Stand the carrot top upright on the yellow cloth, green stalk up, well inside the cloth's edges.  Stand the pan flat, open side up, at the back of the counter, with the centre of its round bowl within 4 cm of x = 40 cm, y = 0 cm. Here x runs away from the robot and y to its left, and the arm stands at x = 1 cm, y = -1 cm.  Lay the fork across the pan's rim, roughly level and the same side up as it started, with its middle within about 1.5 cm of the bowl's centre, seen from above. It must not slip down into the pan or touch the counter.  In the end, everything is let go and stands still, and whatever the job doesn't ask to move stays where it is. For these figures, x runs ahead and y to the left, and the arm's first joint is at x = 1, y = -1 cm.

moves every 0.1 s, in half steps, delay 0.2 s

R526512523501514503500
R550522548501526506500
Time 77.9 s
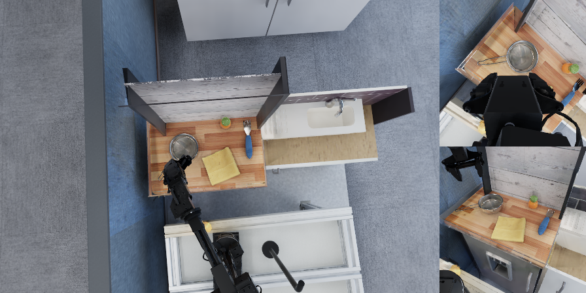C583 R466707260486594530431512429049

R581538574502540508500
R597552586501550510500
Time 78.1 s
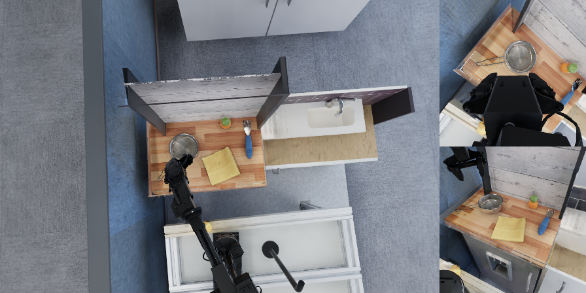C583 R468707263486594532427512432049

R604564591499552509500
R604566591501552510500
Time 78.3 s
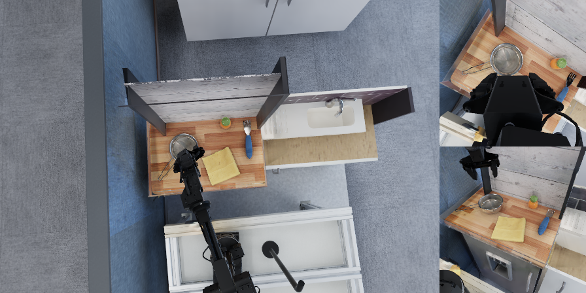C583 R476710270488592536417511445049

R595576590501548510500
R591580592502548508500
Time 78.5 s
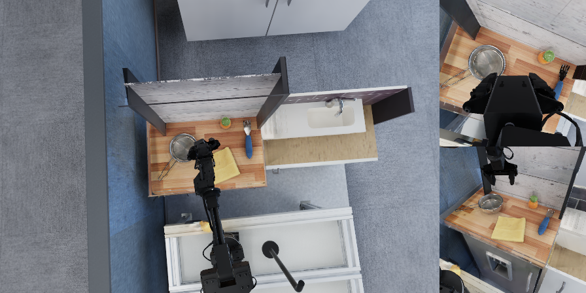C583 R486717278491592537409508459049

R567582570500536507500
R544576551500526504500
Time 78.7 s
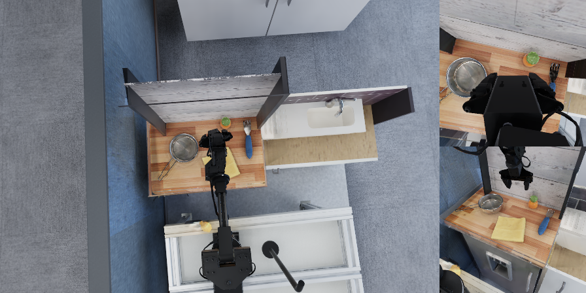C583 R494723287494591540403505475049

R521546527499514502500
R508520514
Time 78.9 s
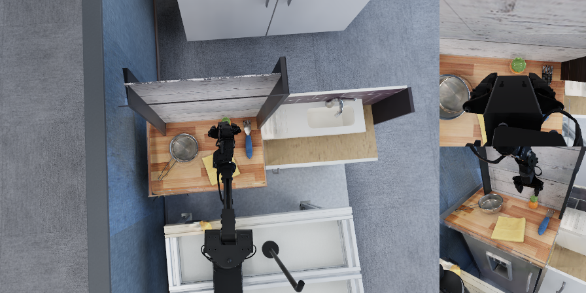C583 R500730293497591541401503487049

R505504508
R505502508
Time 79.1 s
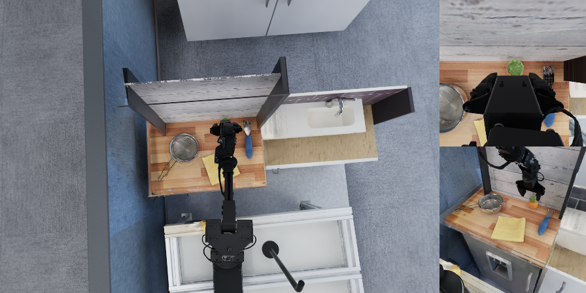C583 R501734295497591540400501491049

R503502507
R503502507
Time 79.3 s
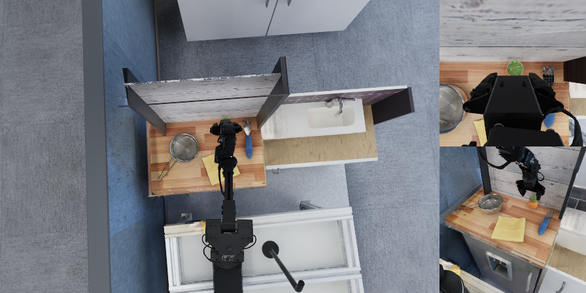C583 R501734295497591541400501491049

R504502505
R503502502
hold
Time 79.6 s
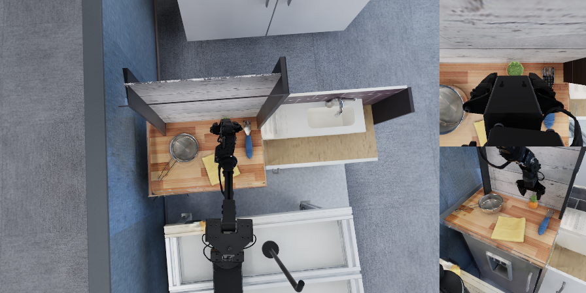C583 R501734295497591541400501491049

hold
hold
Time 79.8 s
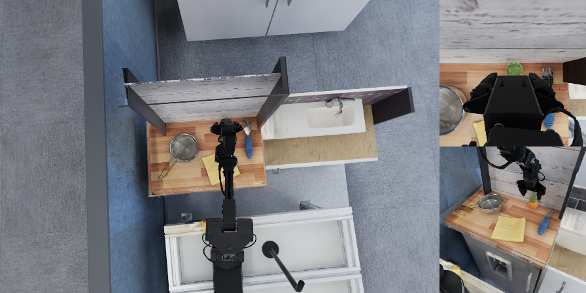C583 R501734296498591541400501491049

hold
R501514510
R498526518
R500534519
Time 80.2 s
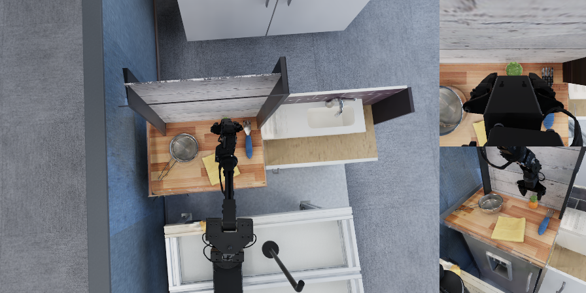C583 R501734296498591541400501491049

R499536516
R500528512500500500490
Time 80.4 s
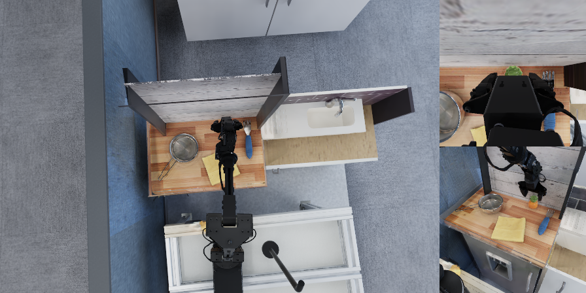C583 R502737298498591541400502492049

R499522506500498500490
R497512501499498502460
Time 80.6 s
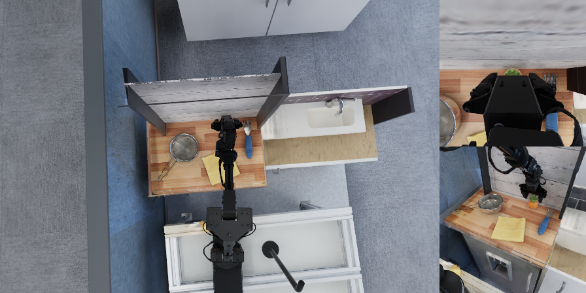C583 R502740300498591541400502492048

R499502502500498500460
R497498501500500500470
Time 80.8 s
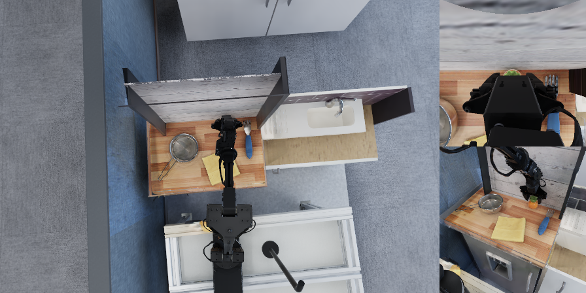C583 R502742300498591541400502491036

R498498499500500500470
R499498502500500500470
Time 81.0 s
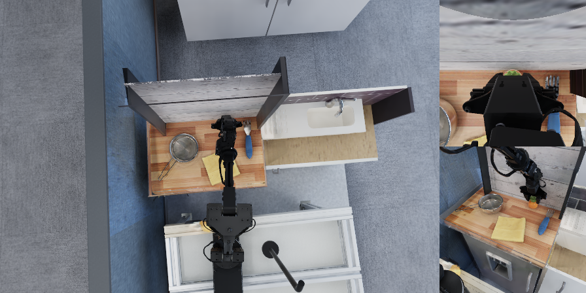C583 R502742300498591541400502491031

R498476496
R498450492
R498438487
R501426484
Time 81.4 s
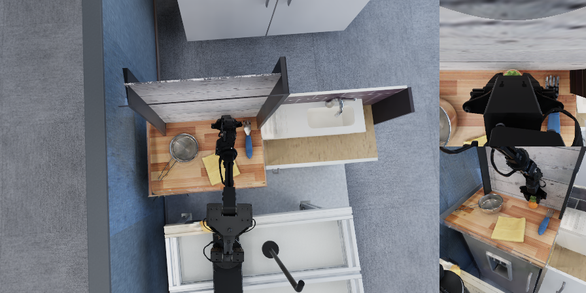C583 R502742300498591540400502491031

R502452489
R501478494
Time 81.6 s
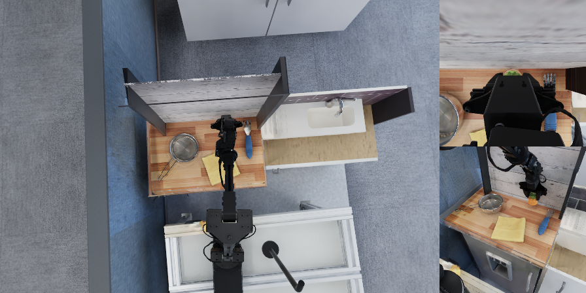C583 R501736299497591541400501491031

R501494494
R501498494
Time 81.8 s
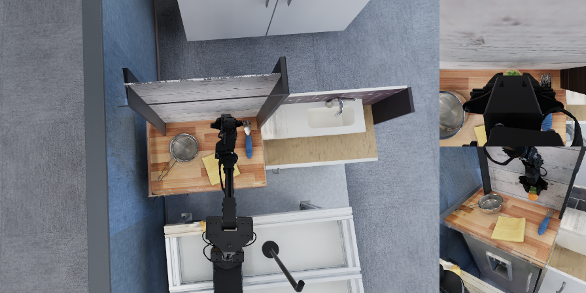C583 R501731299497590543400501490031

R501498494
R501498494
R502496497
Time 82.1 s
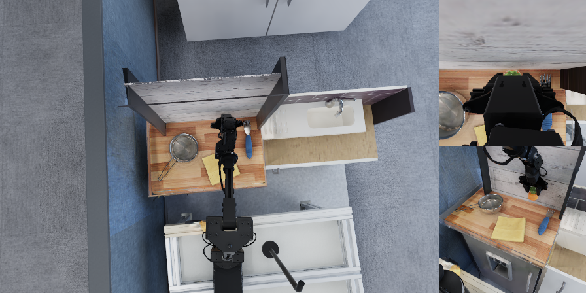C583 R501731299497590542400501491031

R501496498
hold
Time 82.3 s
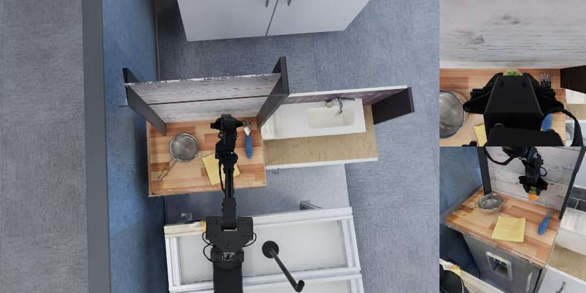C583 R501731299497591542400501491031

hold
hold
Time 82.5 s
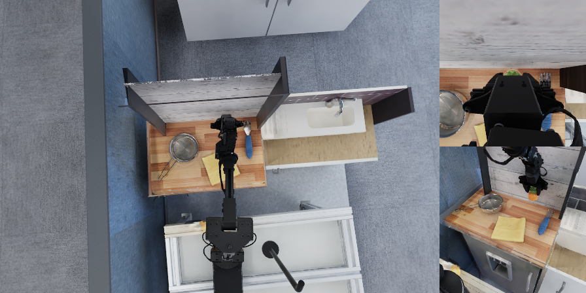C583 R501731298497591542400502491031

hold
R496500469
R491500438
R487502400
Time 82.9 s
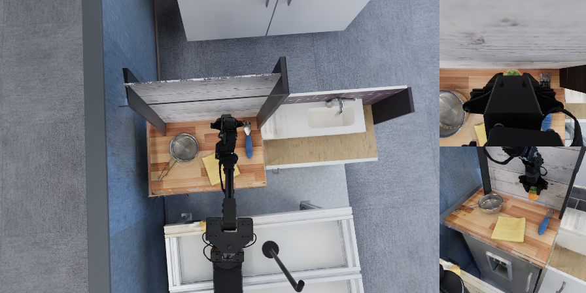C583 R501731298498591542400501491031

R482504381503502499490
R482514373
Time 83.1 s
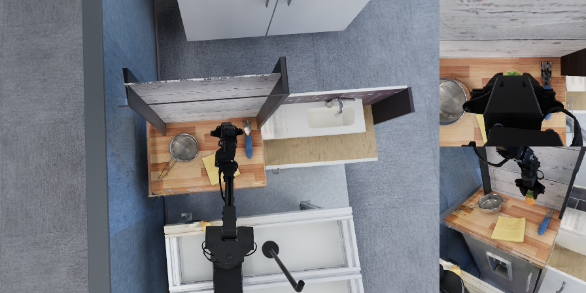C583 R501731290498592540400501492031

R476522379
R482536411
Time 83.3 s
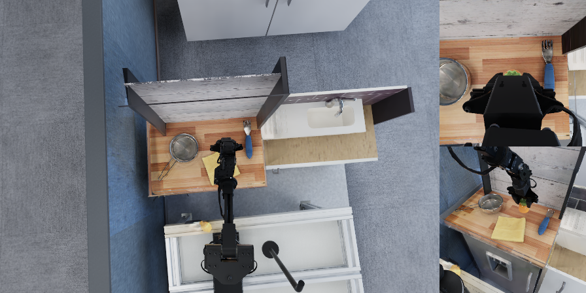C583 R501732277499592540400501494031

R487544445
R491538476
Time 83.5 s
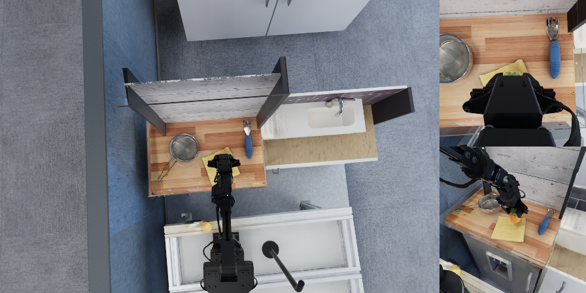C583 R499735266499591541400502494031

R493530489
R495520497499498502520
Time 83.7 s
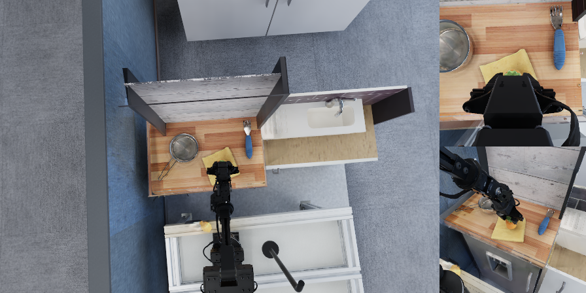C583 R498738262499590543400502494031

R496514495497500501520
R497508498498500499517
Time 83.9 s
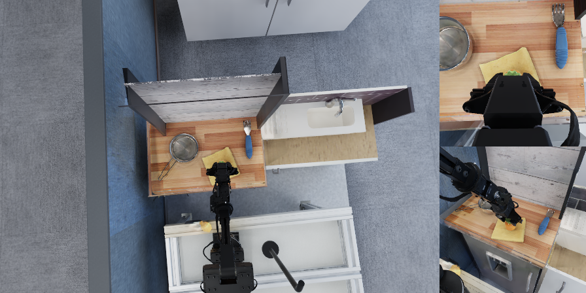C583 R498739262499590543400502494031

R497508498
R496506500
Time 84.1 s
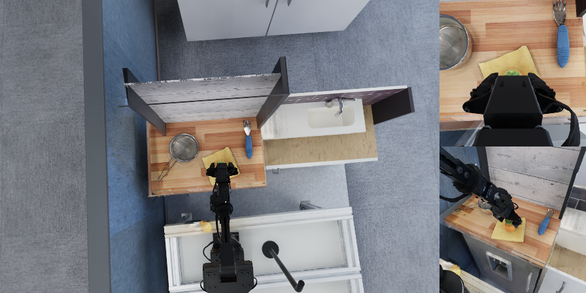C583 R498740262499590543400501495048

R496506500
R498504499
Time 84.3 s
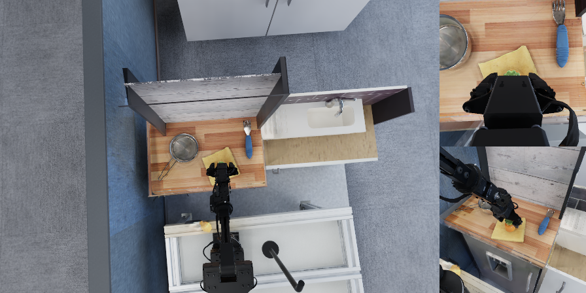C583 R498740262499590543400502495049

R498502499
hold
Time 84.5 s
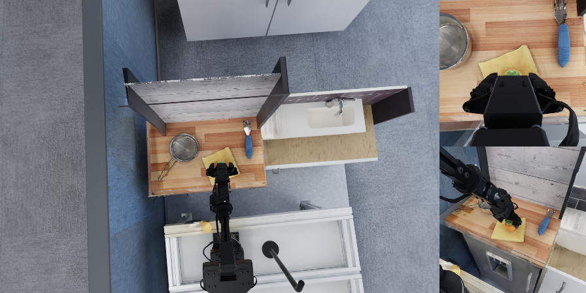C583 R498741262499591542400502494049

hold
hold
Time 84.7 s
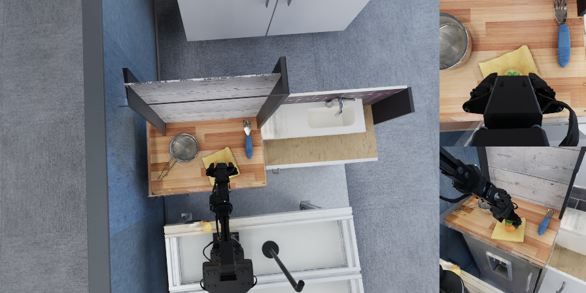C583 R498741262499591542400502494049

hold
R501476498488500500500
R499450497477500500500
R487442513472498499500
R472438537479500499500
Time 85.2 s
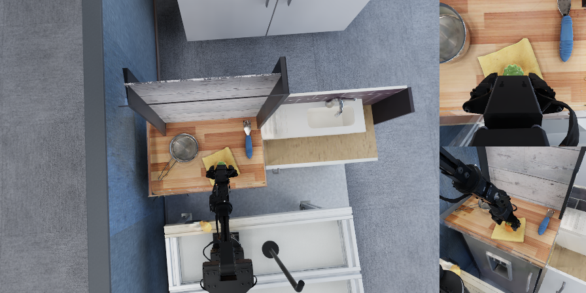C583 R498741259500594533400502494049

R444462557477498500500
R419478574475496499500
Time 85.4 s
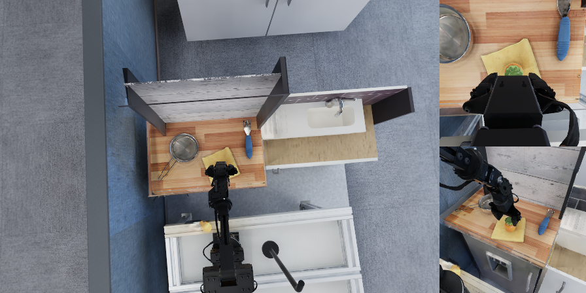C583 R497735260500597525400502493049

R415508572471496498482
R423524563471496498482
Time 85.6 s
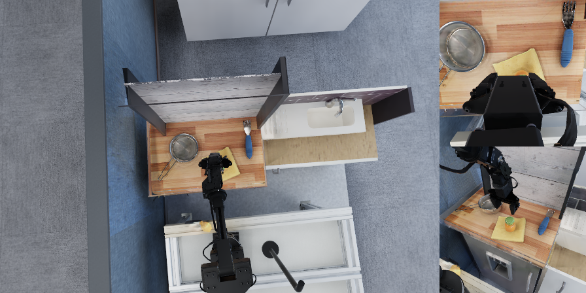C583 R491730266499598518400500494049

R452540539482498498489
R478550520494500499500
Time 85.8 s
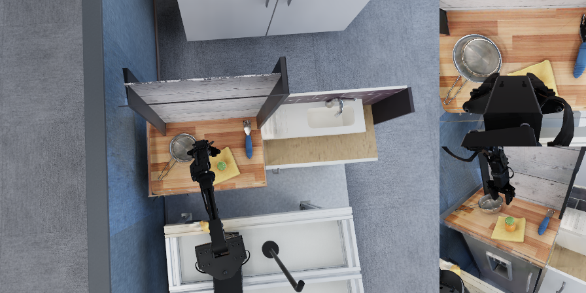C583 R483731273500600508400501492038

R492528505
R497508505
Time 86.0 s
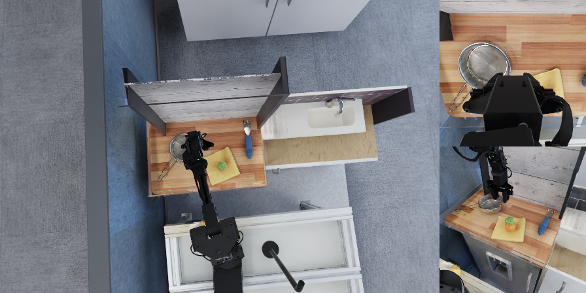C583 R479736276501600502401502490032

R500496504
R497494505
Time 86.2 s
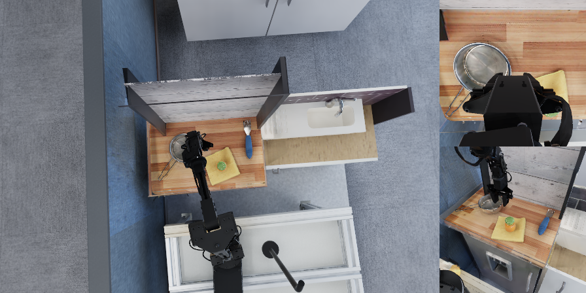C583 R479739275502600500400502490032

R500496504
R500496504
R498496503
R498496503
R501496503
hold
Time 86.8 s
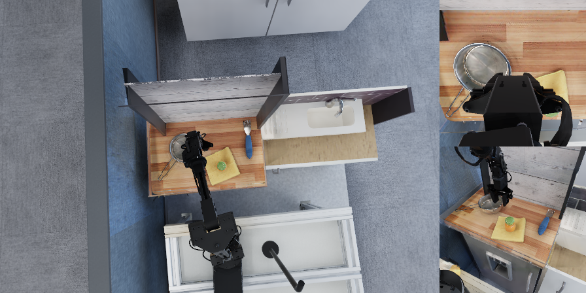C583 R479738276502600500400502491032

hold
R498524499
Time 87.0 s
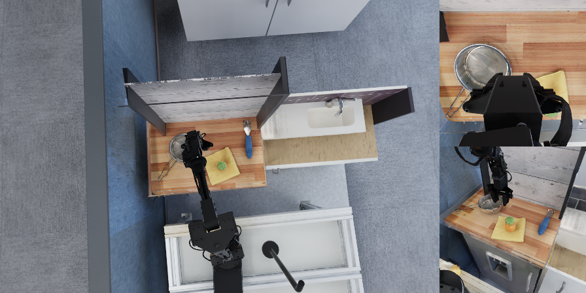C583 R479738276502600501400502491032

R495550497
R497552493497500498489
R501542491494498499489
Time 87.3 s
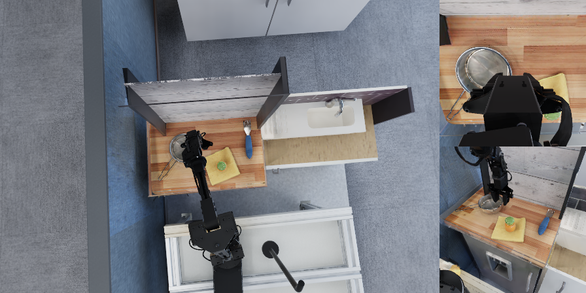C583 R478740278501600504400501491032

R503522492496500500473
R503512492496500500478
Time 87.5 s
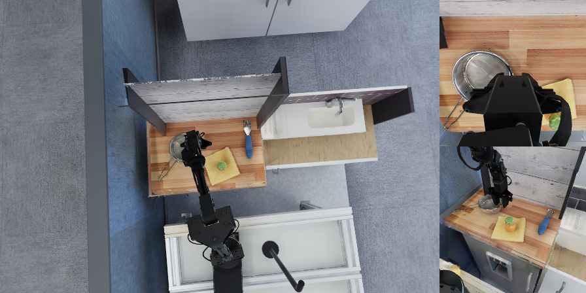C583 R477744278501600504400501491025

R501508494497498498491
R503508492497498498494
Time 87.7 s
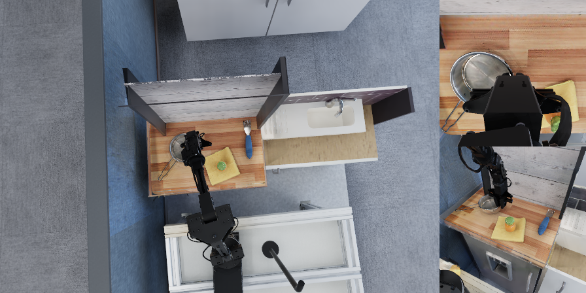C583 R477745278501600504400501491008

R504508493496500500494
R503506495497500501494
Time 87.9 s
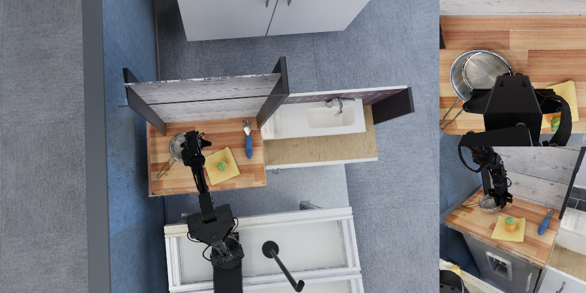C583 R477745278501600504400501491007

R503482492
R503458495
R504440498
R501428503
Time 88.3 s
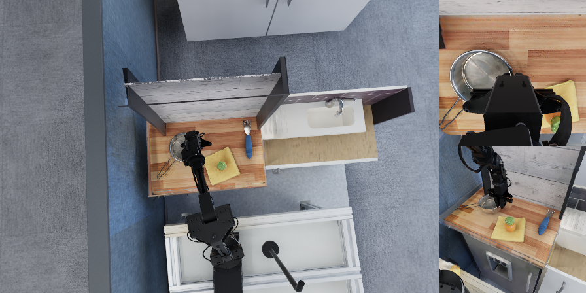C583 R477745277501600502400501491007

R499446506
R497470508
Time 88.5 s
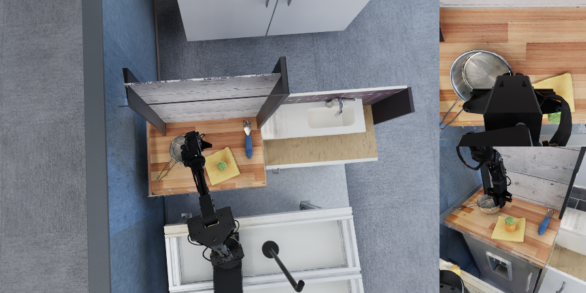C583 R478741275502600499400502491007

R500486504
R501488503
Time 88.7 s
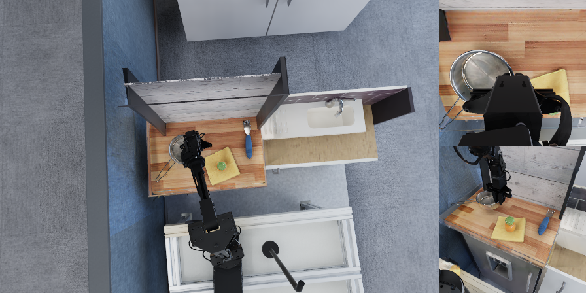C583 R478738275502600500400502491007

R501488503
R500486504
R501490503
R501494503
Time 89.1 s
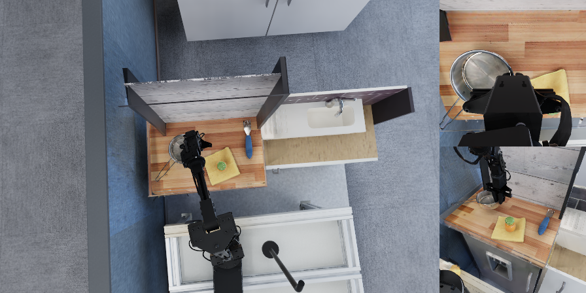C583 R478737275502600500400502491007

R499496502
R499496502
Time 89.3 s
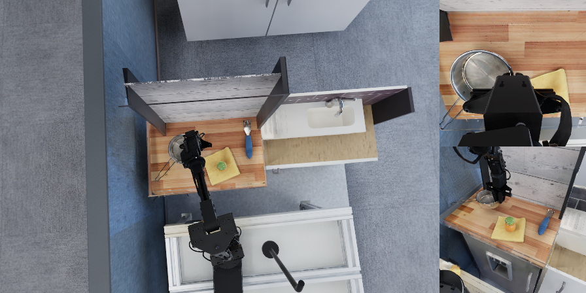C583 R478737276502600500400502491007

hold
hold
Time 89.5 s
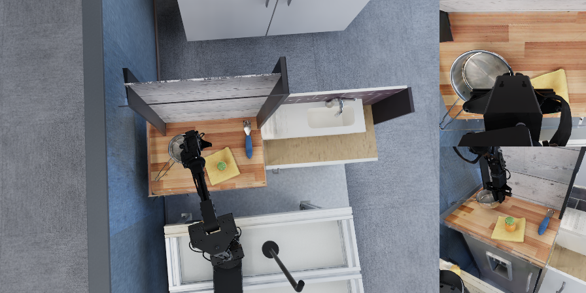C583 R478737276502600501400502491007

hold
hold
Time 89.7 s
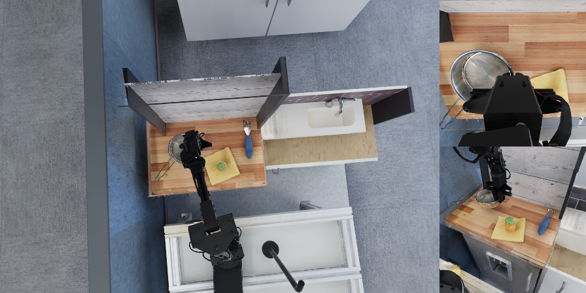C583 R478736276502600501400502491007

R525500513
R551500524
R579506535
R601516542
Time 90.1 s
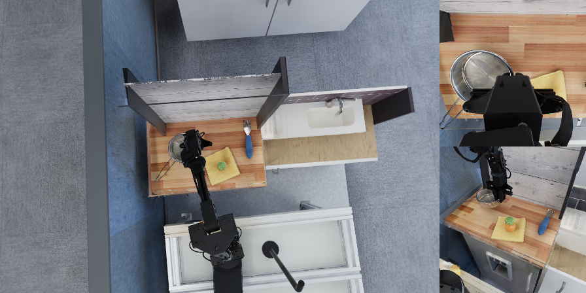C583 R479735277501600502401501489007

R600532541
R591546535496504500494
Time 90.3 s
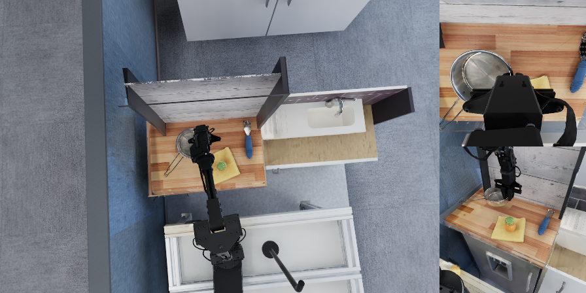C583 R487734282501600504401501489007

R562556522
R534556514
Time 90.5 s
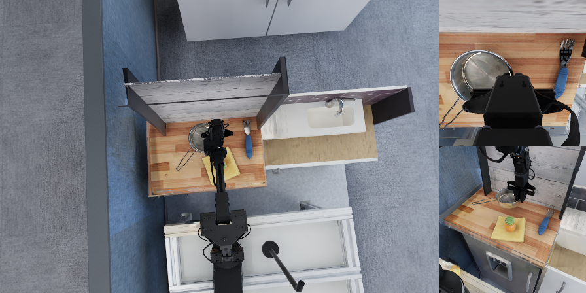C583 R497736286502600503401502490007

R513546506
R505536503
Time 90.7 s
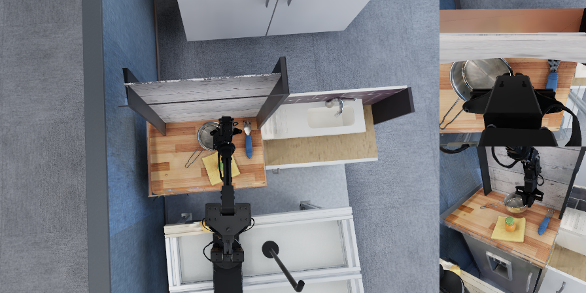C583 R502741287502600501400502491007

R500522500500500500519
R500514500500500500519
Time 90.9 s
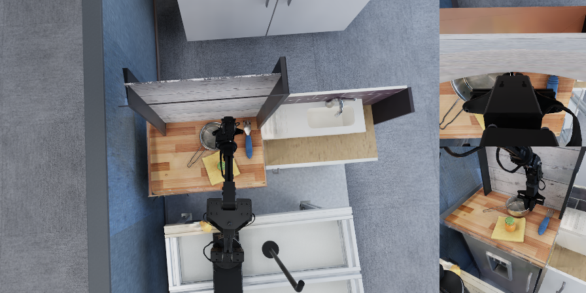C583 R503744287502600500400502492007

R500514500500500500514
R501514498
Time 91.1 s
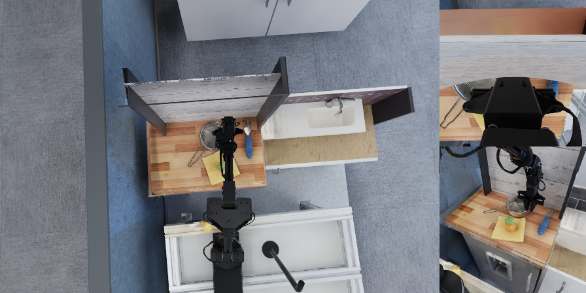C583 R503744288502600501400502491017

R501514498
R501512498
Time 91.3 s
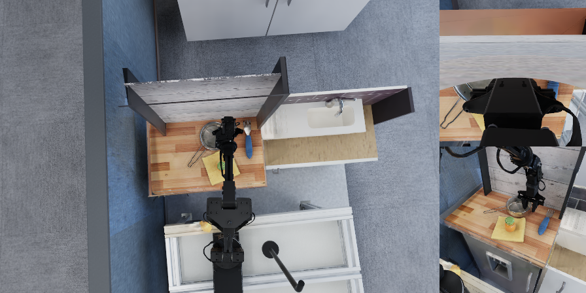C583 R503744288502600501400502491024

R499510497
R500506500
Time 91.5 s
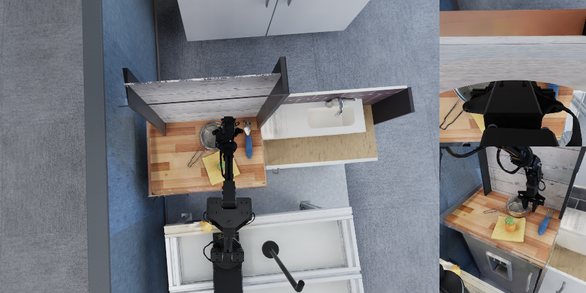C583 R503745288502600502400502491024

R499504497
hold
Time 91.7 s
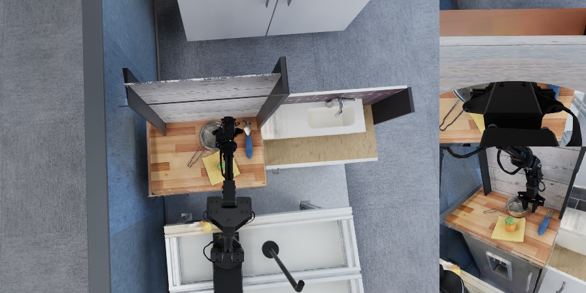C583 R503745288502600501400502491024

hold
hold
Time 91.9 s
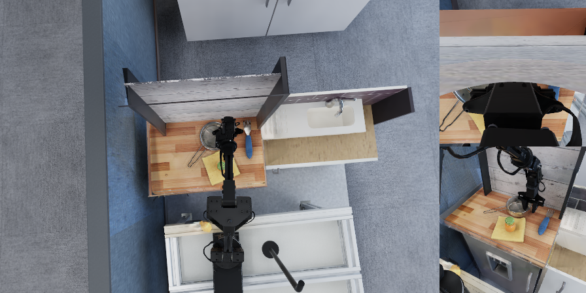C583 R503746288502600501400502491024

R503472499
R506442499
R531434488
R554434484
R587462474503504499518
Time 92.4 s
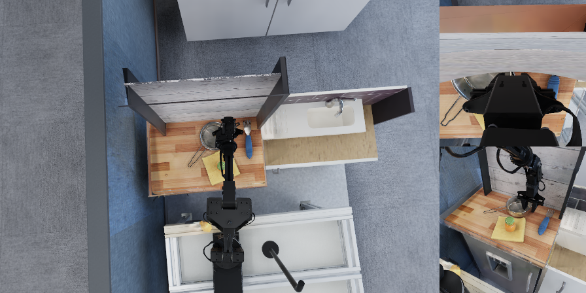C583 R504743287502600500400502490024

R603488463500504500518
R574516468497504501510
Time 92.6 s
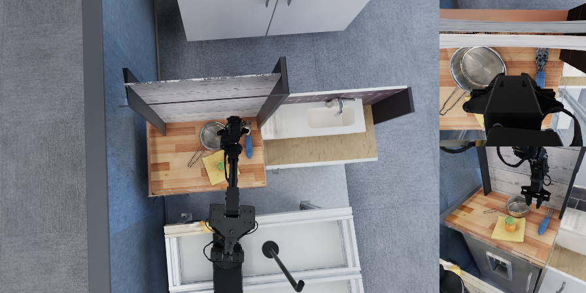C583 R510737287502600502401502489028

R540532480
R513522494
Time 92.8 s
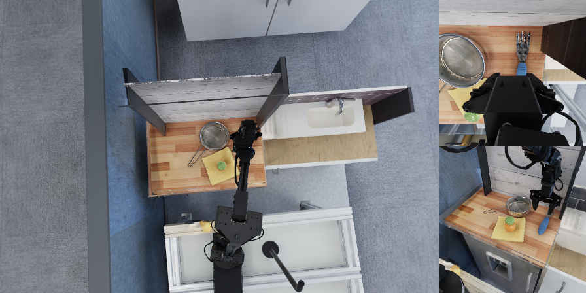C583 R519737283502600501400502491041

R502508497
R498502496
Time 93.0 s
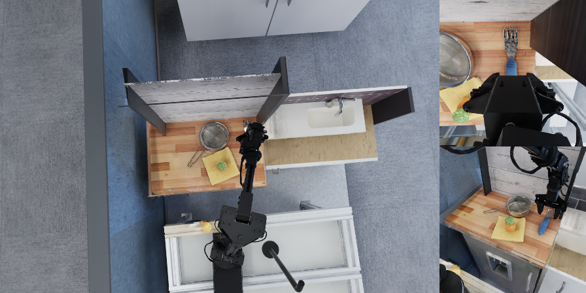C583 R523738282502600502400502492041

R498502496
R499502497
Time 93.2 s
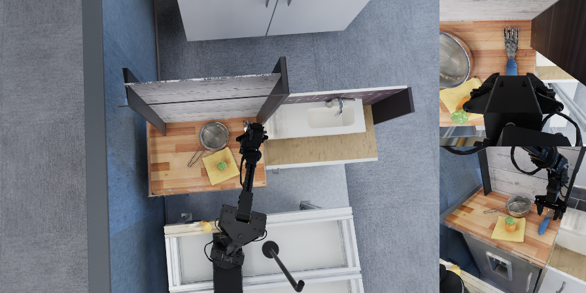C583 R523739282502600502400502492041

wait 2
R497528498
R494556499
R494558494497500501491
R497544493497500501491
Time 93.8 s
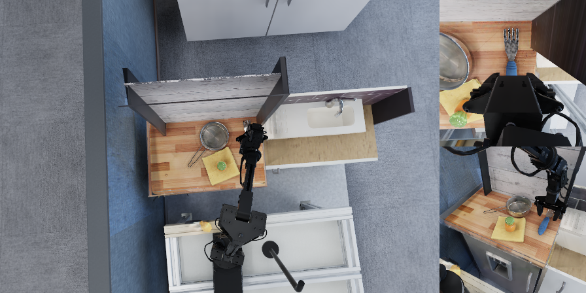C583 R523741282502600503400503492041

R498518499500502500462
R497506501500500500466
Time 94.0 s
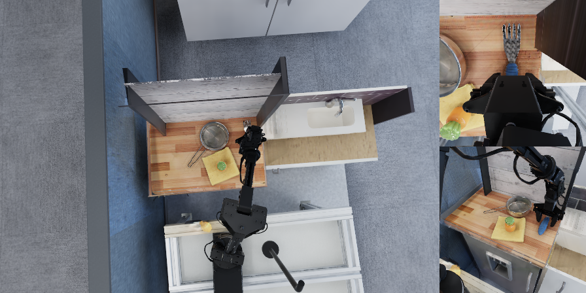C583 R522747282502600502400502492036

R497502501500500500478
R498502499500500500478
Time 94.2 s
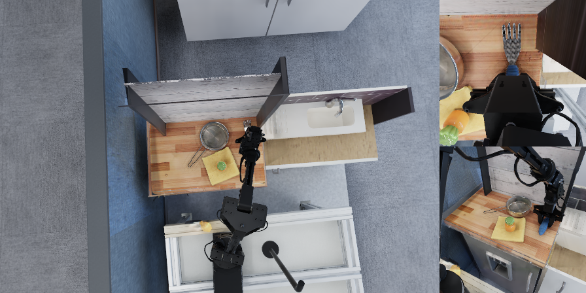C583 R522748282502600502400502492023

R497502501500500500478
R497476501
R498454499
R501436503
R500426504
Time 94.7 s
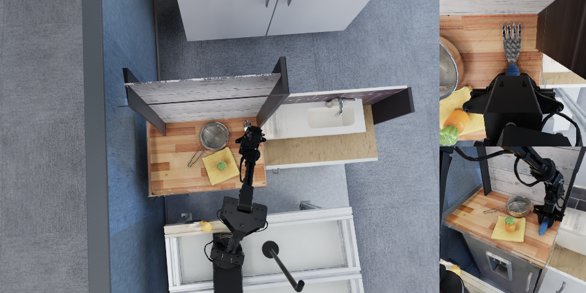C583 R522748281502600501400502492023

R500450504
R500472507
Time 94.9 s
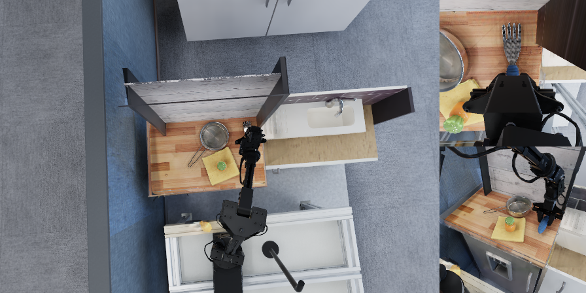C583 R522744280501600499400501492023

R501488503
R501488503
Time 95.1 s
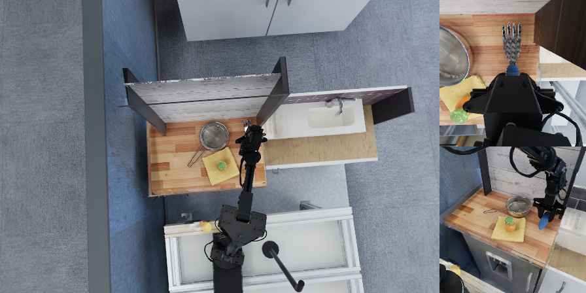C583 R522740280501600500400501492023

R501488503
R501488503
R501490503
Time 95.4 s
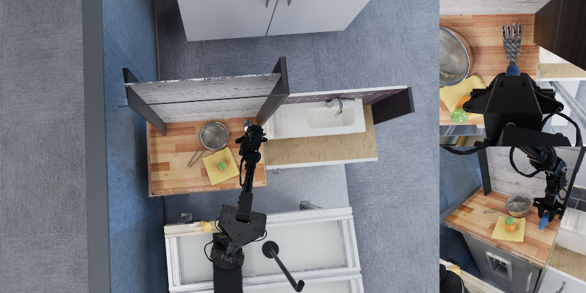C583 R522740280501600500400501492023

R501494503
hold
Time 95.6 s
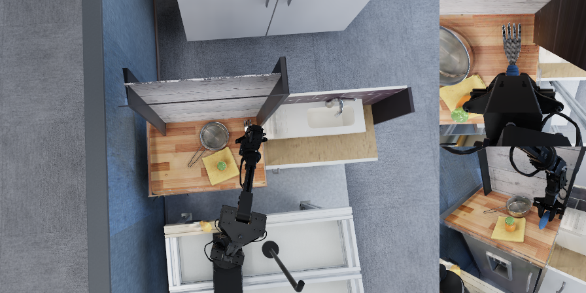C583 R522740280501600500400501492023

hold
hold
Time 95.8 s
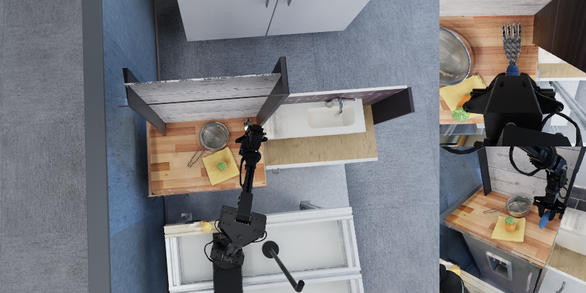C583 R522739281501600501400501492023

hold
R503484488500490500490
R507468478500482500490
R487474480500474500490
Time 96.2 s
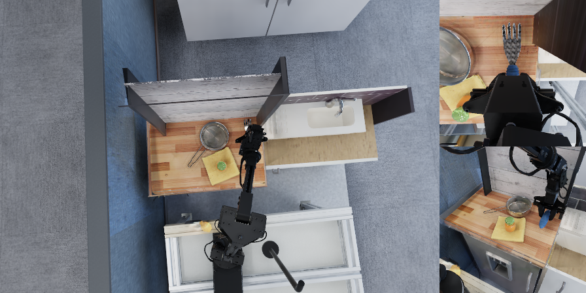C583 R522739281501600501400501491023

R466492486500468500490
R437504499497446501490
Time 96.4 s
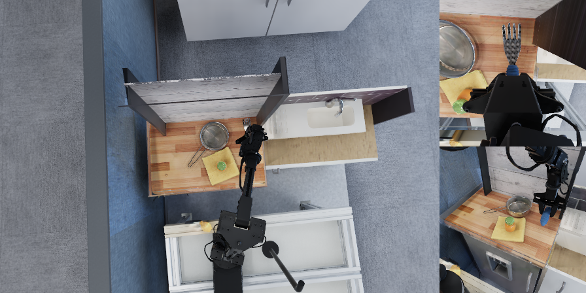C583 R522734280502600503401503483023

R411504515497424501490
R397506525500416500490
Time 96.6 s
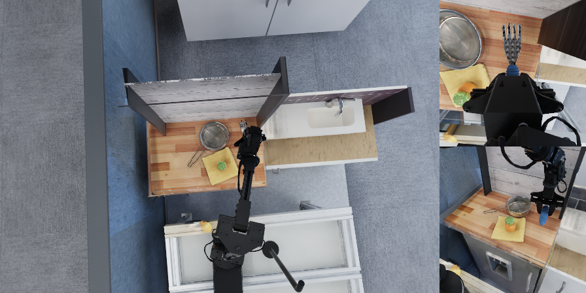C583 R519734279502600502405503470023

R397512525497416501490
R417528524497434501490
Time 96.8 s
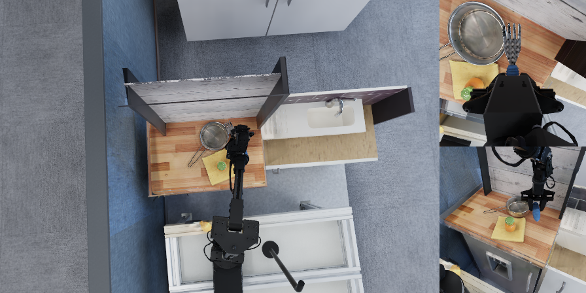C583 R510733280502600502417503444023

R435550518497452501490
R464550508497474501490
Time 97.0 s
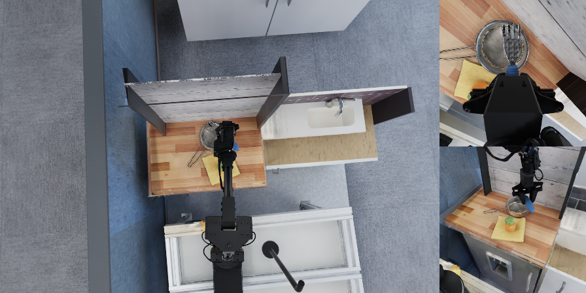C583 R501733283502600504436504423023

R489540503499492502490
R499524502502498501516
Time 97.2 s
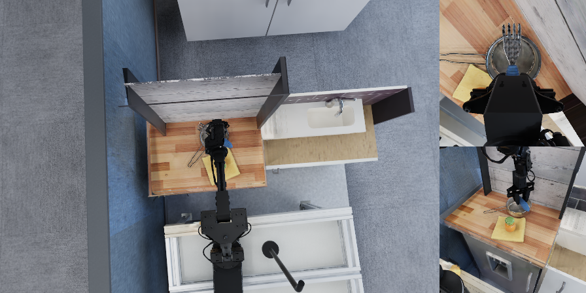C583 R496737284501600501448501415023

R502516501500500500516
R502512501497500501513
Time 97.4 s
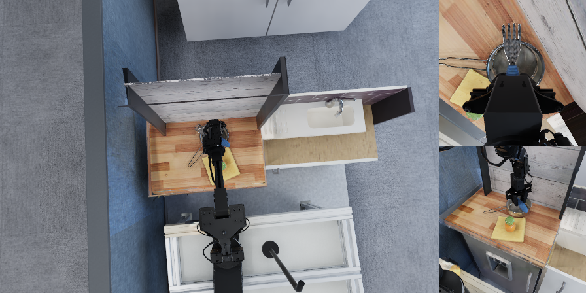C583 R494739285501600502450502414023

R503512499
R502512497
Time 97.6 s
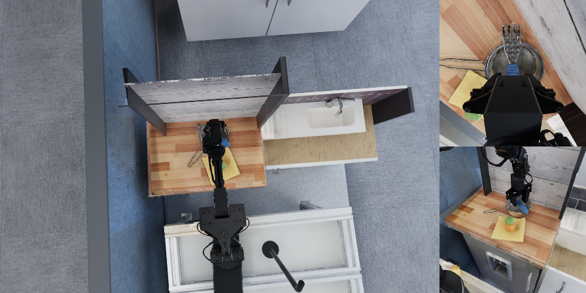C583 R494740285501600502450502414036

R504510500
R501508498
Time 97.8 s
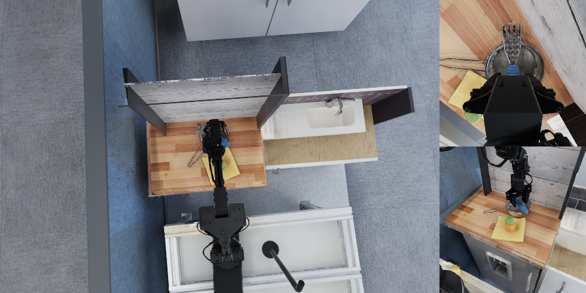C583 R494740285501600502450502414037

R501506498
hold
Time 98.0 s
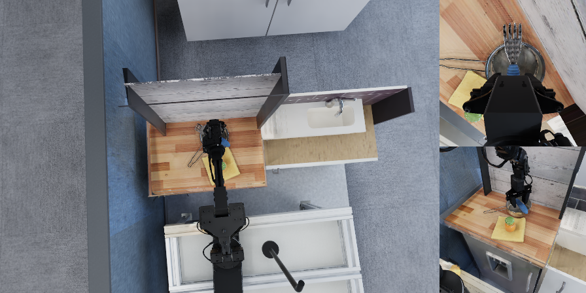C583 R494741285501600501450501413037

hold
R500476500
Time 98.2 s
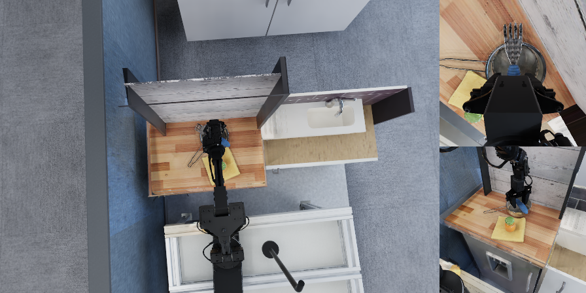C583 R494741284501600501450501413037

R500452500
R501424491503500499513
R502402482504500500513
R502418471504500500508
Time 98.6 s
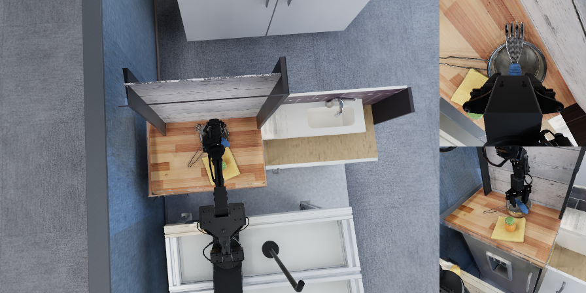C583 R494738284501600499450499413039

R503446462
R502472473
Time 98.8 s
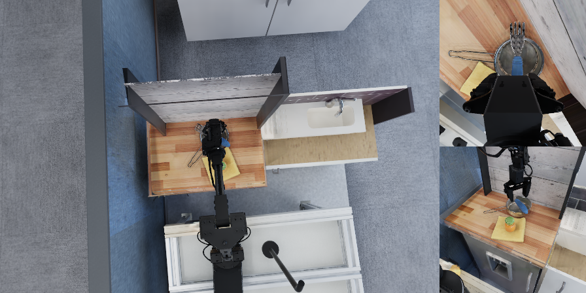C583 R494729282500600501451501413048

R502488485
R504494493
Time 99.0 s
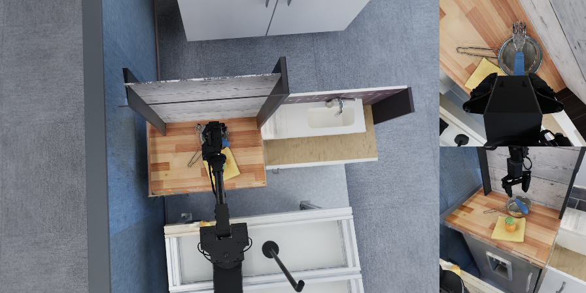C583 R494725280500600503451503413049

R503496495
R501496494
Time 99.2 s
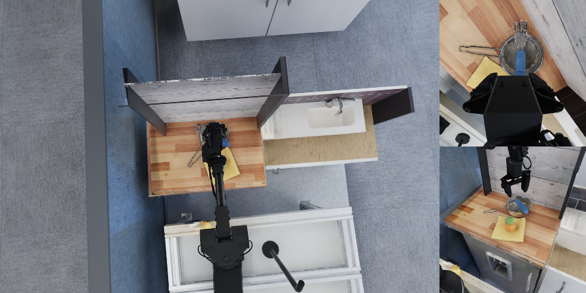C583 R494724280500600503451502413049

R499496494
R502496497
R503496499
hold
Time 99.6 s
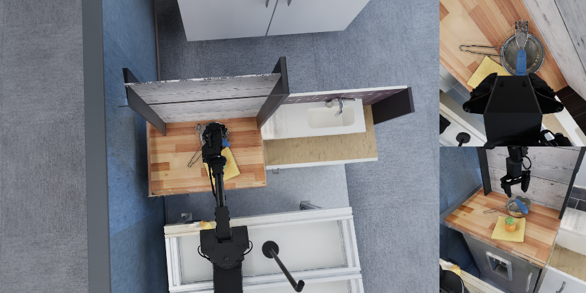C583 R494724279500600502451502413049

hold
hold
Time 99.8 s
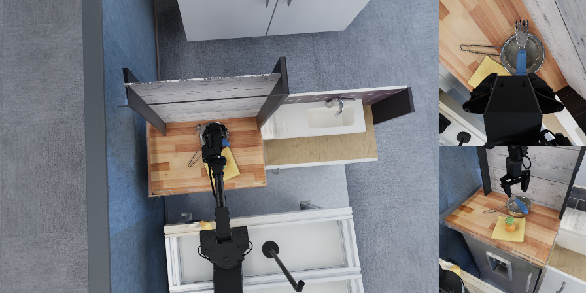C583 R494724279500600502451502413049

hold
hold
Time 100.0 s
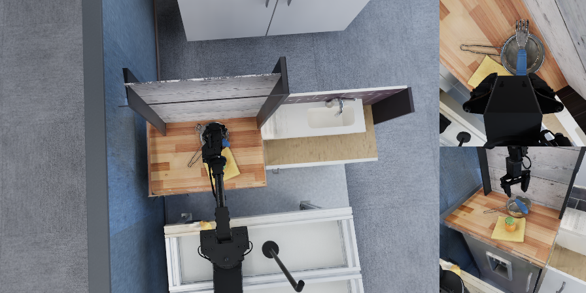C583 R494724279500600502451502413049

hold
hold
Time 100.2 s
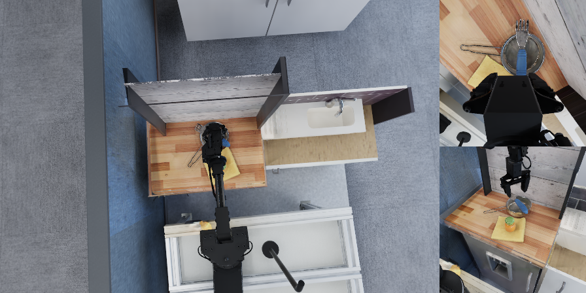C583 R494724279500600502451502413049

hold
hold
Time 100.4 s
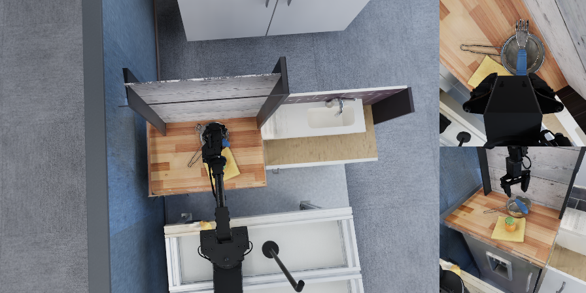C583 R494724279500600502451502413049

hold
hold
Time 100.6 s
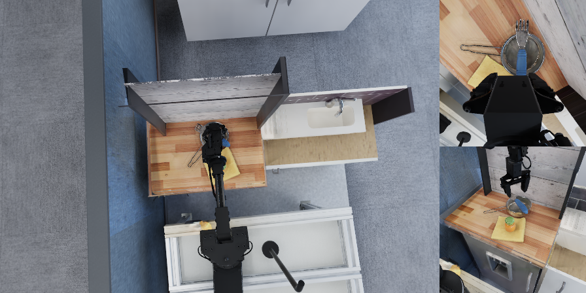C583 R494724279500600502451502413049

hold
hold
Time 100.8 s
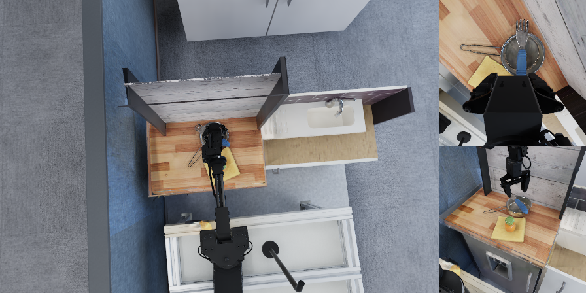C583 R494724279500600502451502413049

done
